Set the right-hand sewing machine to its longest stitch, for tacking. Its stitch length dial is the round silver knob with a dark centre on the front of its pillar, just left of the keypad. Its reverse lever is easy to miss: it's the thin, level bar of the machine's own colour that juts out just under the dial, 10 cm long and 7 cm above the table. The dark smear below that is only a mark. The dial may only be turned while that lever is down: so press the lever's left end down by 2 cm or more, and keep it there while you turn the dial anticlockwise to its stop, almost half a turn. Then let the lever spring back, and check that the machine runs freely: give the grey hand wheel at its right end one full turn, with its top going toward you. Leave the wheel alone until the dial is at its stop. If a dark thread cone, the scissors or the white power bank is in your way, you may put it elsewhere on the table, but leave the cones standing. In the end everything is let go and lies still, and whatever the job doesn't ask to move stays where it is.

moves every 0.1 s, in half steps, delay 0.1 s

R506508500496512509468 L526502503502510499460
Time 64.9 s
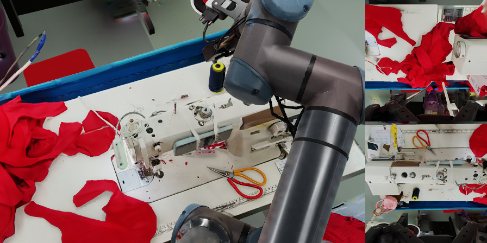C556 R530676417484588546407502464087 L383678359484588544407501464087

R513514501492524517468 L552504508506518498460
R531534499484560538468 L615512517511542495460
R548550499475590559490 L669520524516562491490
R566566498466618576481 L714534528519578488460
R576576497459638589500 L742546530521586488473
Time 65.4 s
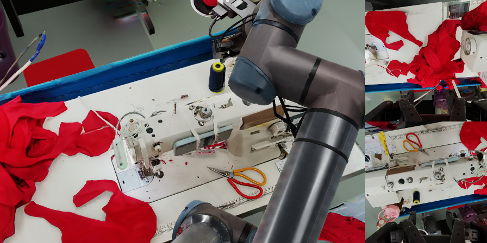C556 R535682417480588543402479498055 L401681362497586551401505486048

R584584495455650596500 L751558527521588486487
R587588492450656600500 L753568527519588486489
R588590489446660603500 L750576522517584487494
R590592487443660604500 L745582519515580487500
R589594485439660607500 L735588515515576487500
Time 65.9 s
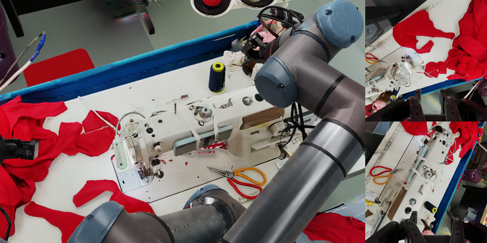C556 R548695416469585541454448572056 L438691367527580554406511531036

R589594483438660610500 L729592513514570490500
R586594481435658613500 L717598510514566490500
R584596480433656615500 L710602506514560492500
R581596479430652618500 L697604504514556492500
R577596478429648622500 L688606502515552494500
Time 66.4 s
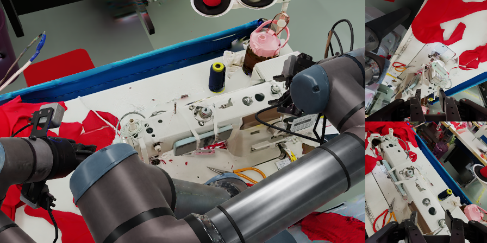C556 R560708413457579544541474587056 L468704369547574548420512559036

R572596477426642627500 L674608504515546494500
R569596478426638632500 L665608502515542496500
R562596478425632636500 L652608506515536496500
R557596480424626641500 L644608508517534495500
R547596482423620645500 L633606514520528496500
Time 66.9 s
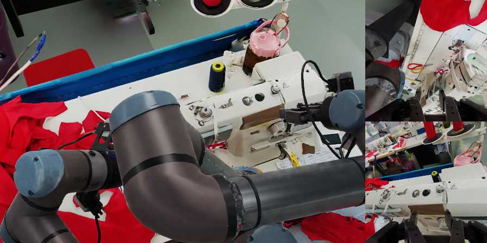C556 R570723410444563554583546532056 L494720370559569542436509576036

R541598484424614649500 L626604518520526496500
R530598487424604653500 L618602526522522498500
R523598491425598659500 L613600532524518497500
R509592495426586661500 L610598541526514497500
R500586500428578662500 L606596549528510496500
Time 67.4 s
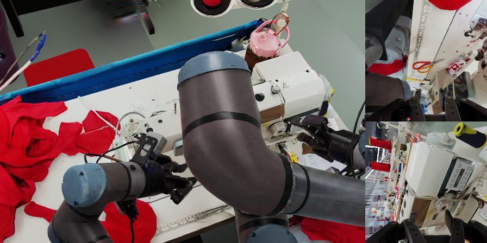C556 R576739408438536569513592464056 L514737375565563542446500584036

R490574503428568656500 L606594557531506493500
R485562506429558650500 L604594564533504492500
R485546506429548637500 L603594570535500492500
R487534506428538627500 L600592573537498491500
R493522504431530616500 L591584570535496490500
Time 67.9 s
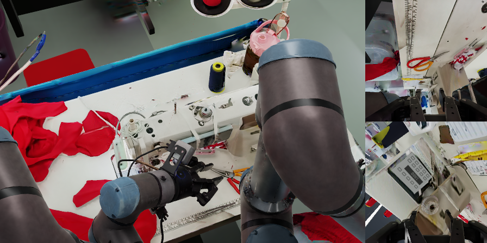C556 R574748409440517579438553442056 L529750385568552551447487584036

R497514503431524605500 L581576564531494491500
R499508502443518585500 L563560551525494493500
R501504502452514566500 L547546539519494494500
R501502502469510544500 L530530525512496497500
R500500500481506526500 L518518513508498498500
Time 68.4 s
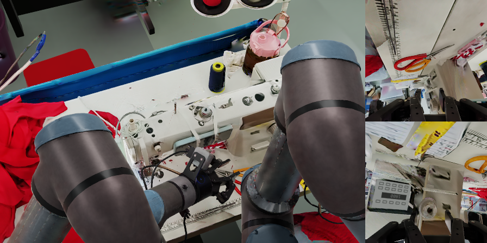C556 R574749409441514580420508440056 L538759392568544559444479580036

R500500500489504513500 L510508507
R500500500495502506500 L505504503
L502502501
hold
hold
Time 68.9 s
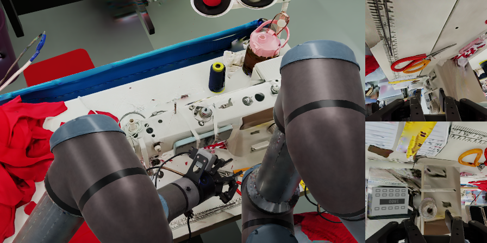C556 R573749409442514580419500441056 L539760393568542560444478580036

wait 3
R497502505497504511500 L510500507
R493504510494510523500 L521500517
R487504514491514534500 L542502530
R485506519491518540500 L560504541
R483506520490520545500 L578504548500504500500
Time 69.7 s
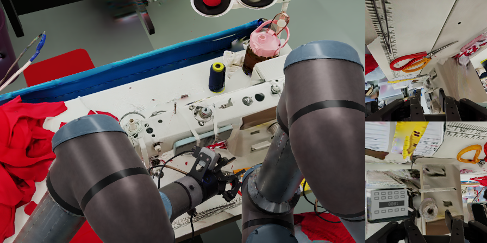C556 R572750411445510583417489446056 L544760396568542560444478580036

R483508520489522547500 L592504551502506499500
R483506521488522545500 L593502548502508499512
R483506521489522543500 L589500543504508499512
R485506521492520536500 L568504533502506499512
R485504521494518531500 L548508523500504500512
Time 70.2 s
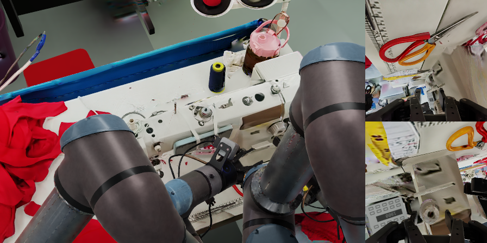C556 R570751413452504588416469455056 L556760402570541558446477581043

R487504520496516522500 L529518514498502499505
R489502520499514517500 L515528508
R491502519499514513500 L507534504493500498500
R493500519498512509500 L503536503493500498500
R493500519500512506500 L501534502493500498500
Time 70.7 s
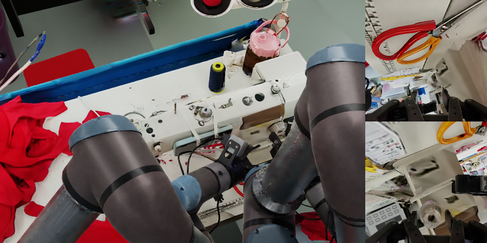C556 R569751416459500591416460463056 L560763404571541557447478582048

R492500517500512506500 L500530500493500498500
R493500512499510504500 L500522500
R495500510501506502500 L500514500
R497500505 L498510501
L498506501
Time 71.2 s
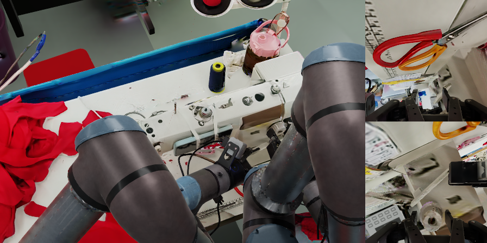C556 R568751419464500593415458467056 L560767404572542556447481583048

L498504501
hold
hold
hold
R498500501500500500490
R500500500500500500490
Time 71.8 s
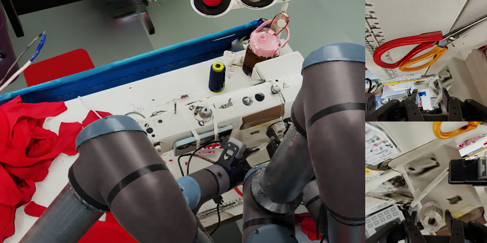C556 R568751419464500593415458467056 L560767404572542555447482583048

R500500500500500500490
hold
R500500500501500496500
R500500500504500491500
R500500500508500477500
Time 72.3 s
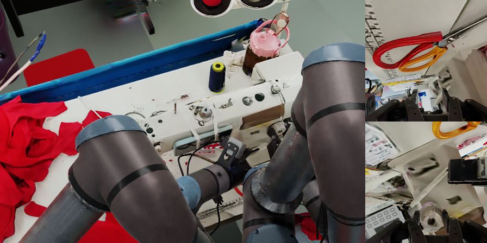C556 R568751419464500593415460467046 L560767404572542555447482583048

R500500500513500465500
R500500500520500446500
R502500499526500432500
R502500499531500420500
R502500499535502411500
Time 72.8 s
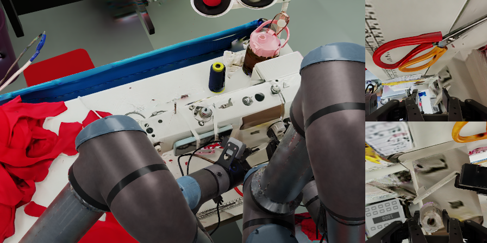C556 R567751419464500593407489464046 L560767404572542556447482583048

R502500499535502406500
R500500500537502404500
R500500500536500402500
R500500500538500402500
R500500500538500402500
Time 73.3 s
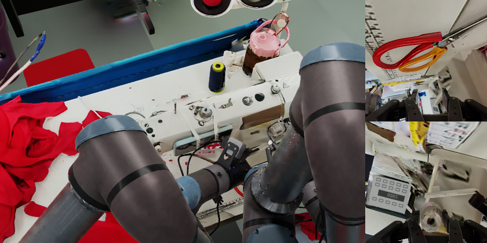C556 R567751419464500593413536467046 L560767404572542556447481583048

R500500500538500402500
R500500500539500403500
R500500500537500404500
R500500500537500404500
R502500499536500402500
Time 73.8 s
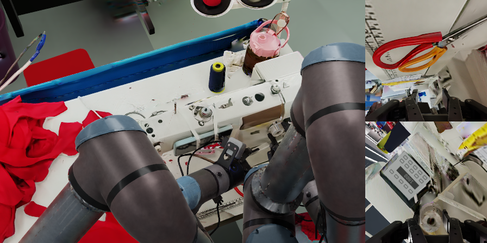C556 R567751419464499593448583480046 L560767404572542556447481583048

R502500499536500402500
R502500499538500402500
R502500499538500402500
R502500499538500402500
R502500499538500402500
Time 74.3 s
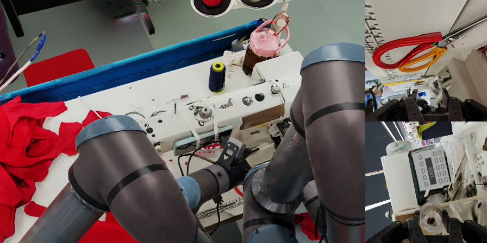C556 R567751419464500593491600497046 L560767404572542556447481583048

R502500499539502403500
R502500499537502404500
R502500499537502404500
R500500500537500404500
R500500500537500404500
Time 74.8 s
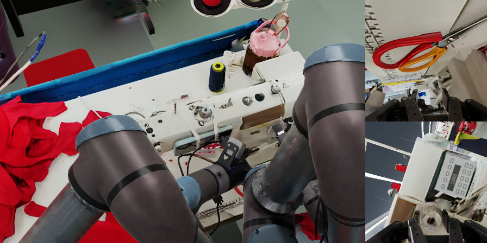C556 R567751419464499593540590516046 L560767404572542556447481583048

R500500500533500413500
R500500500530500423500
R500500500523500441500
R500500500516500456500
R500500500511500472500
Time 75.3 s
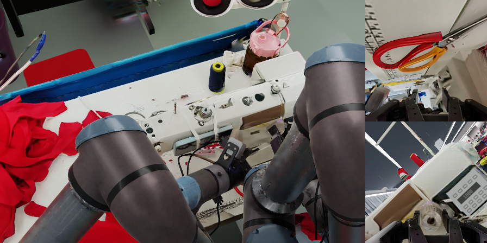C556 R568751419464500593572563528046 L560767404572542556447481583048

R500500500506500484500
R500500500504500491500
hold
hold
hold
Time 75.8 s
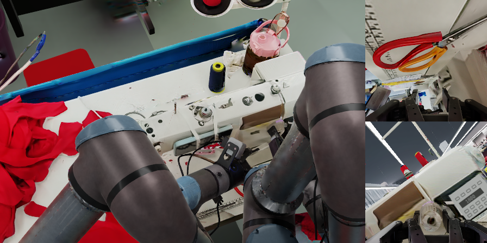C556 R568751419464500593576557530046 L560767404572542556447481583048

hold
R500500500502500493500
R500500500506500486500
R500500500510500476500
R500500500512500469500
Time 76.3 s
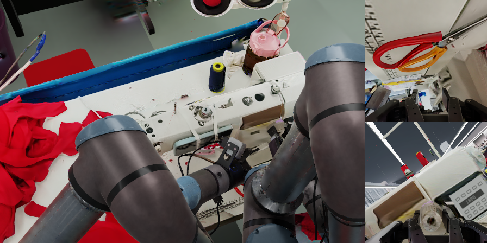C556 R568751419464500593579552531046 L560767404572542556447481583048

R500500500511500472500
R500500500510500476500
R500500500506500484500
R500500500504500491500
R502500499502500493510
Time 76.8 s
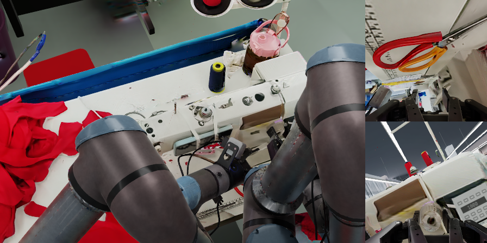C556 R568751419464499593585542533046 L560767404572542556447481583048

R502500499501500498509
R503500495499496498509 L500490500502500501500
R505500490498494499509 L500480500
R510500483498488499500 L498466501507500502500
R512500478495484497500 L496458501509500504500
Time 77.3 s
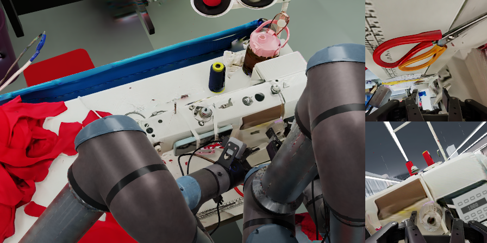C556 R568751418463500593584541534055 L560766404572542556447481583048

R516498470495478497500 L481460493507498504488
R519498465495476497500 L465466487506496505488
R527498471496476495510 L434478473501494504488
R535500477498478492510 L407488460499492502490
R563500486501472487510 L388490443498492501495
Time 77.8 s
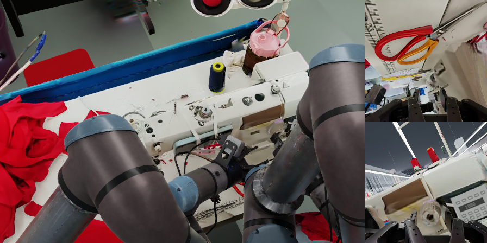C556 R571751414452503588581540543055 L555761402570542558446477581036

R588500493501464481510 L376492430498494499500
R612500505504456476500 L347508409489496512500
R629500513504450472500 L322522389478500523500
R637498527506446471500 L328472379473504522500
R640498537508444469500 L341420375470508519500
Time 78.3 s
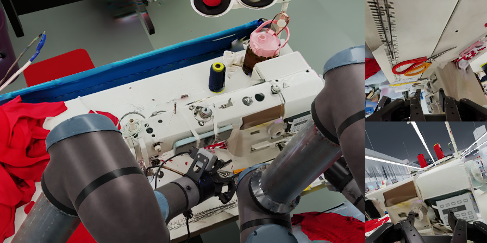C556 R585751414436508576574531559066 L533761389566549557446479581036

R637498550510442470500 L366356389473508506500
R634498559510440470500 L384310402476510496500
R624500568510440470500 L402308435478504490500
R618500576513438471500 L413320465480500487500
R605502584513438471500 L429366491482496489500
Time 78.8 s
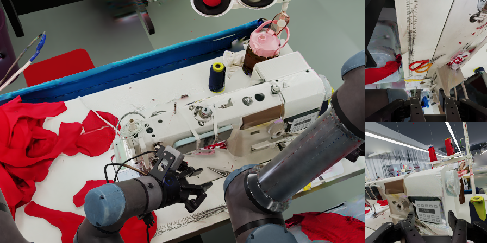C556 R606751422417516554556517581066 L515737375568557547449490586036

R595502591511436474500 L444404508485494492500
R580506596512434476500 L464440512490496495500
R569510601512434476500 L478466511493496498500
R551516604510432478500 L490482507
R537522606511430480500 L495490506
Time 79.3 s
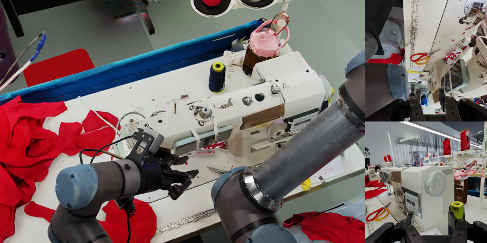C556 R619752437406526522524505597066 L509726376569558545447497585036

R519528603510432483500 L497494503
R506534600508434485500 L499496502
R494534587507442490500
R486534575506448492500
R485530556503460495500
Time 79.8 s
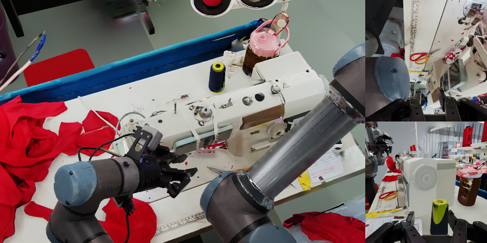C556 R621756450406533494494500600066 L508725376568558545447497585036

R485524542503470497500
R491516526501480498500
R494510514501488498500
R498506507499494498500
R499504504
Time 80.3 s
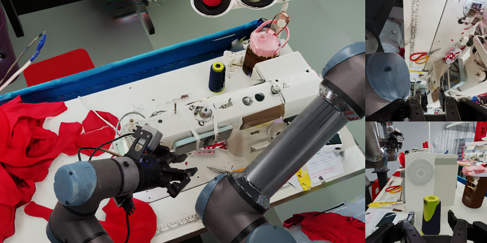C556 R619759455408534482481500598066 L508725376568558545447497585036

hold
hold
hold
hold
hold
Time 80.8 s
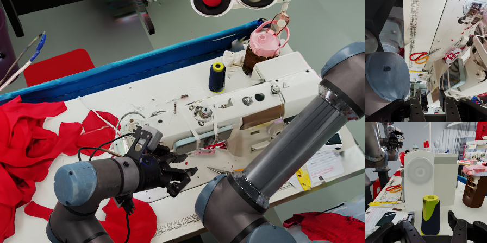C556 R619759456408534482481500598066 L509725376568558545447497585036

hold
R489502497
R478506496
R474508495
R470508496
R468508497
R465510495
R465508495
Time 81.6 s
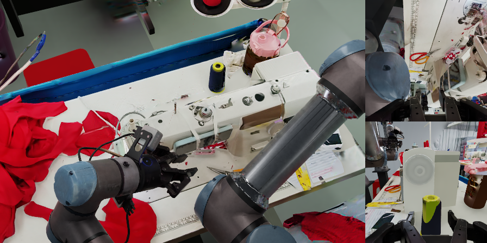C556 R614761455408534482481500598066 L508726376568558545447497585036

R470508496
R472506498
R474506497
R477506498
R479504498
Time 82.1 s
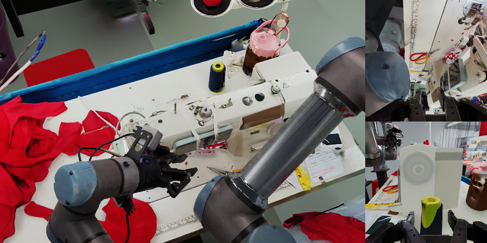C556 R610763454408534482481500598066 L508726376568558545447497585036

R479504498
R480504497
R483502499
R485502498
R485502500
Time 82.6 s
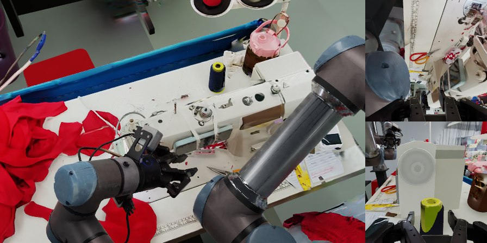C556 R608764454408534482481500598066 L508726376568558545447497585036

R487500499
R492500500502500499462
R494498500502500499462
R496498499502500499462
hold
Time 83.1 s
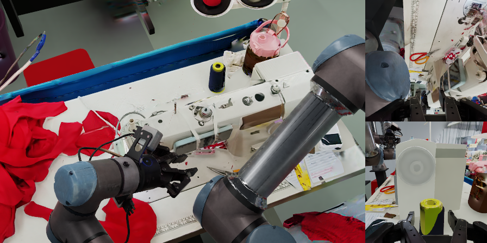C556 R606764454408534482481500598053 L508726376568558545447497585036

R498498501500500500474
R500498500500500500486
R500498500500500500486
R500498500500500500486
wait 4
R500496500
R500490500
R500484500
R502478501
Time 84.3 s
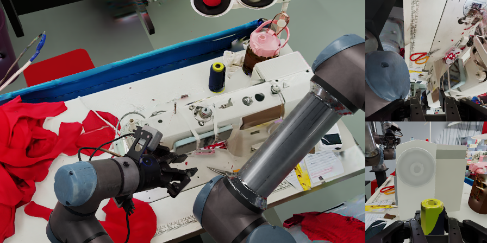C556 R606763454408534482481500598042 L508726376568558545447497585036

R502482501
R502486501
R502492499
R500496500
hold
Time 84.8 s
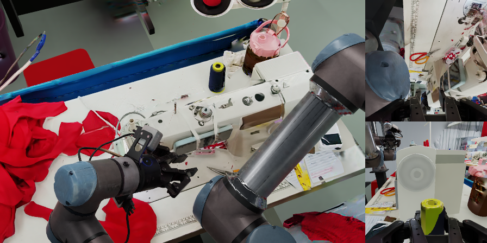C556 R606761454408534482481500598042 L508726376568558545447497585036

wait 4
R496500509
R492500517
R483500540
R475502559
R466504576
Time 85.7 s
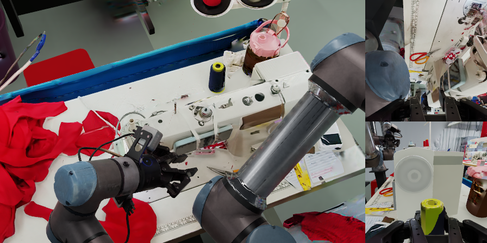C556 R605760457408535482481500598042 L508726376568558545447497585036

R461506588
R462510586
R465512579
R474514560
R479516543
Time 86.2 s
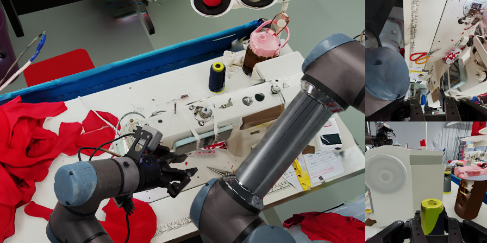C556 R599761469408535482481500598042 L508725376568558545447497585036

R487516527
R492516515
R496514507
R497512505
R499510502500500500524
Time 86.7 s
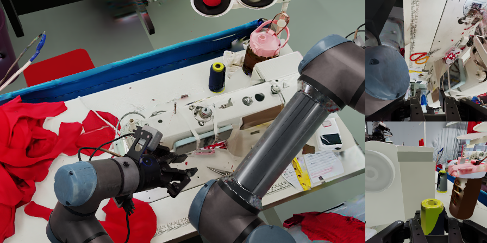C556 R598763472408535482481500598042 L508725376568558545447497585036

R499508502500500500524
R501506502500500500524
R500506500499500502524
R500504500499500502517
hold
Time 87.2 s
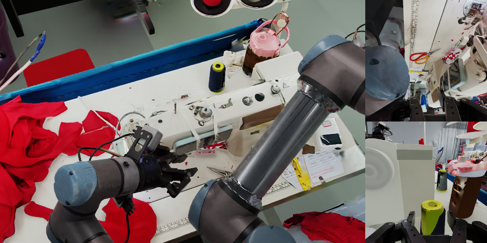C556 R598764472408534482481500598066 L508725376568558545447497585036

hold
hold
hold
hold
hold
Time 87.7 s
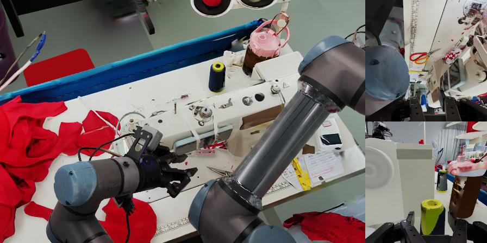C556 R598764472408534482480500598066 L508725376568558545447497585036

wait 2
R502488501501500498522
R506476500501500498522
R514448498490498503522
R524422495481498507522
R529408483468494513510
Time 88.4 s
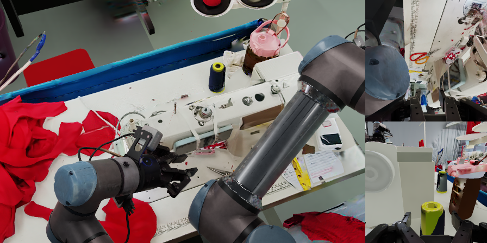C556 R599760472408533481480501598088 L508725376568558545447497585036

R532406472459492518500
R530412454452492520500
R530418439448490521500
R531432420448490521500
R531444406448490521500
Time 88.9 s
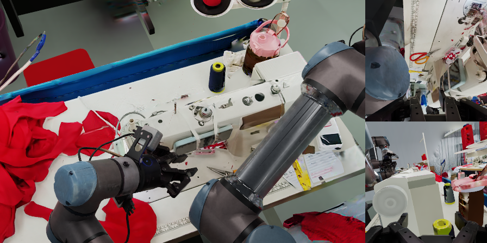C556 R604747466406519471475521595087 L508725376568558545447497585036

R529460398454490520500
R526472397457492517500
R519484413467494514500
R515488429474496510500
R509492454483498507500
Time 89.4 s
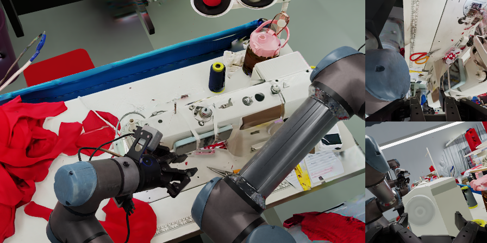C556 R607742452406503465469539587087 L508725376568558545447497585036

R506494471490498503500
R502496485
R502496491
R501498496
hold
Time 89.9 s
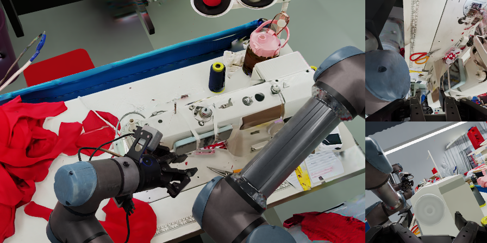C556 R608742449407500464468542585087 L508725376568558545447497585036

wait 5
R489498497
R477498492
R459498487
R445500483
R440500480
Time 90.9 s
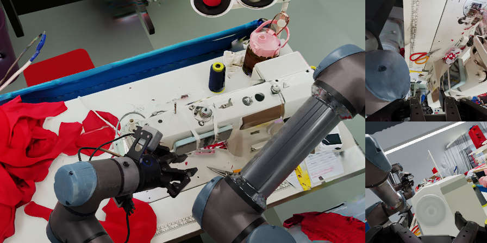C556 R605741447407500464468542585087 L508725376568558545447497585036

R442500479
R451500483501500502494
R463500488501500502494
R475500493501500502488
R484500496501500502488
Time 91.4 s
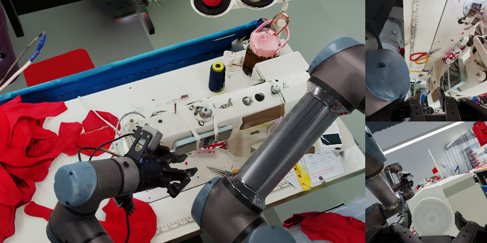C556 R598741444407500464467542585082 L508725376568558545447497585036

R491500498502500501492
R494500500502500501493
R496500501509500504500
R498500501518500505500
R498500501544500516500
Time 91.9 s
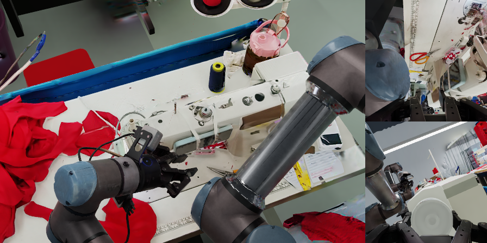C556 R597741444407500464467540586075 L508725376568558545447497585036

R498500501568500526500
R500500500598500538500
R500500500622500546500
R500500500636500552500
R500500500645500556500
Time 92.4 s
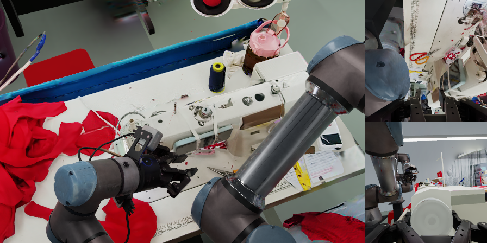C556 R597741444407500464464492593075 L508725376568558545447497585036

R500500500650498559500
R500500500652498558500
R500500500652498558500
R500500500653498560500
R500502500653500560500
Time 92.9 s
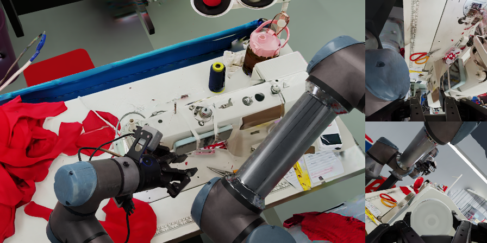C556 R597741444407500464478420556075 L508725376568558545447497585036

R500502500653500560500
R500502500653500560500
R500502500653500560500
R500502500653500560500
R500502500655500559500
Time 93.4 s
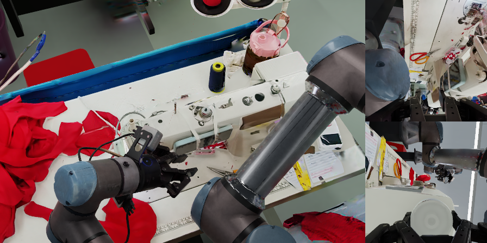C556 R597741444407500464508402480075 L508725376568558545447497585036

R500502500654500558500
R500502500654500558500
R501502502654500558500
R501500502655500559500
R501500502653500560500
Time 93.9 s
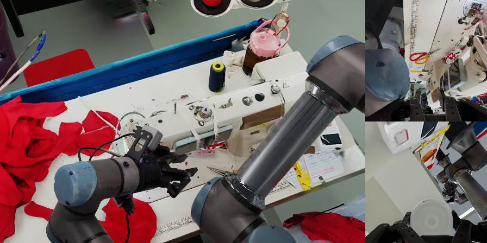C556 R597741444407500464532454417075 L508725376568558545447497585036

R501500502653500560500
R501500502653500560500
R501500502653500560500
R501500502653500560500
R501500502653500560500
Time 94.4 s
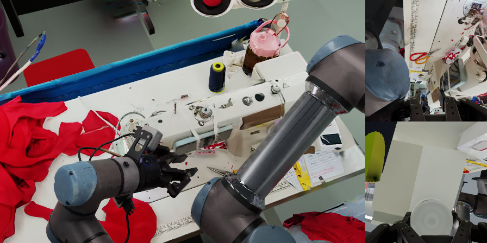C556 R597741444407500464532545417075 L508725376568558545447497585036

R501500502653500560500
R501500502653500560500
R501500502653502560500
R501500502653502560500
R501500502653502560500
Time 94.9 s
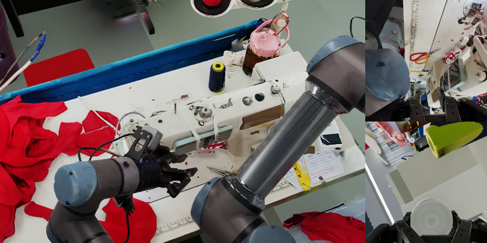C556 R597741444407500463512595471075 L508725376568558545447497585036

R501500502653502560500
R500500500653500560500
R500500500653500560500
R502500499653500560500
R502500499653500560500
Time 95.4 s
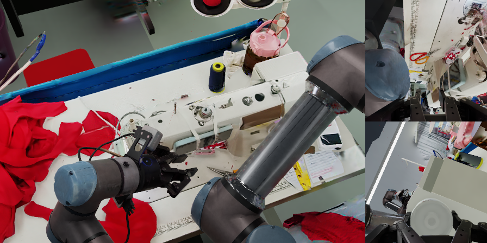C556 R597741444407500464479581555075 L508725376568558545447497585036

R502500499643500556500
R502500499634500553500
R502500499608500542500
R502500499584500532500
R502502499554500522500
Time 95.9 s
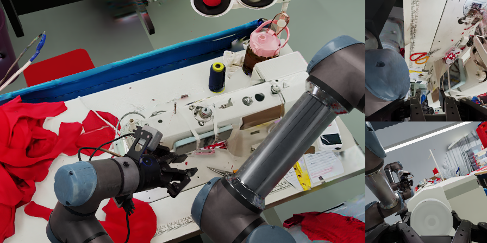C556 R597741444407500464465525591075 L508725376568558545447497585036

R502502499532500511500
R502502499516500506500
R502502499507500504500
hold
hold
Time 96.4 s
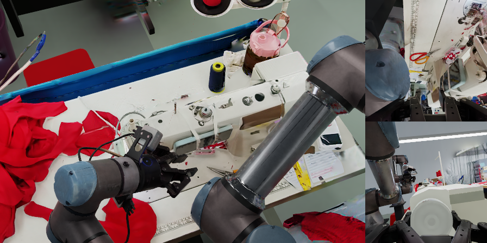C556 R597741444407500464465514593075 L508725376568558545447497585036

hold
hold
hold
hold
hold
R502502499499500498512
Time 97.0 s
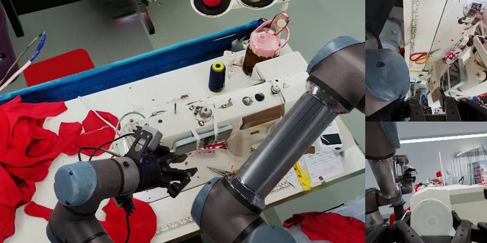C556 R597741444407500464465513593075 L508725376568558545447497585036

R502502499499500498512
R511502503499500498512
R521502507499500498512
R540498516
R557496523
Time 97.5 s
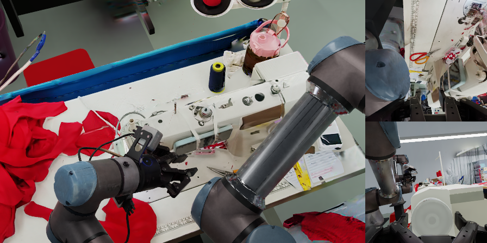C556 R599741445407500464465513593087 L508725376568558545447497585036

R564494525
R564492525
R547492520
R531494512
R517498508
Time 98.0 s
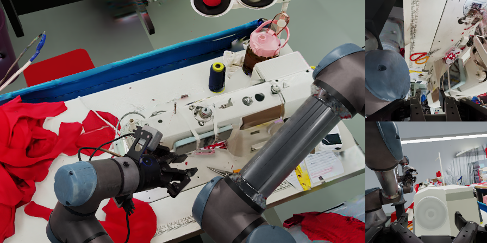C556 R607740448407500464465513593087 L508725376568558545447497585036

R507500504
R503500503
hold
hold
hold
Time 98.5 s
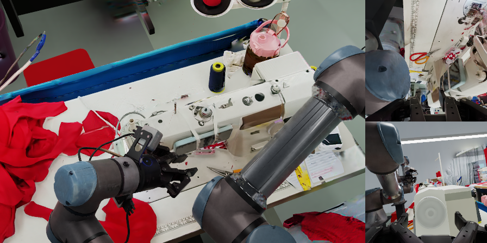C556 R608740449407500464465513593087 L508725376568558545447497585036

hold
hold
hold
hold
hold
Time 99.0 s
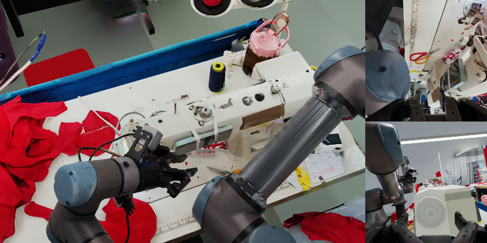C556 R608740449407500464465514593087 L508725376568558545447497585036

hold
hold
hold
hold
hold
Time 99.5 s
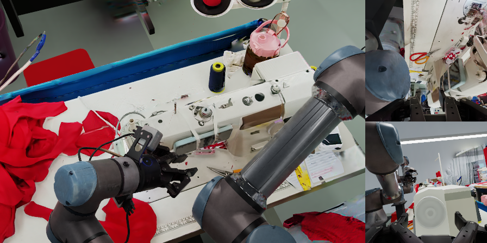C556 R608740449407500464465514593087 L508725376568558545447497585036

hold
hold
hold
hold
hold
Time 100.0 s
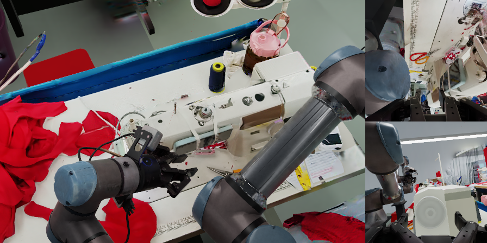C556 R608740449407500464465514593087 L508725376568558545447497585036

done
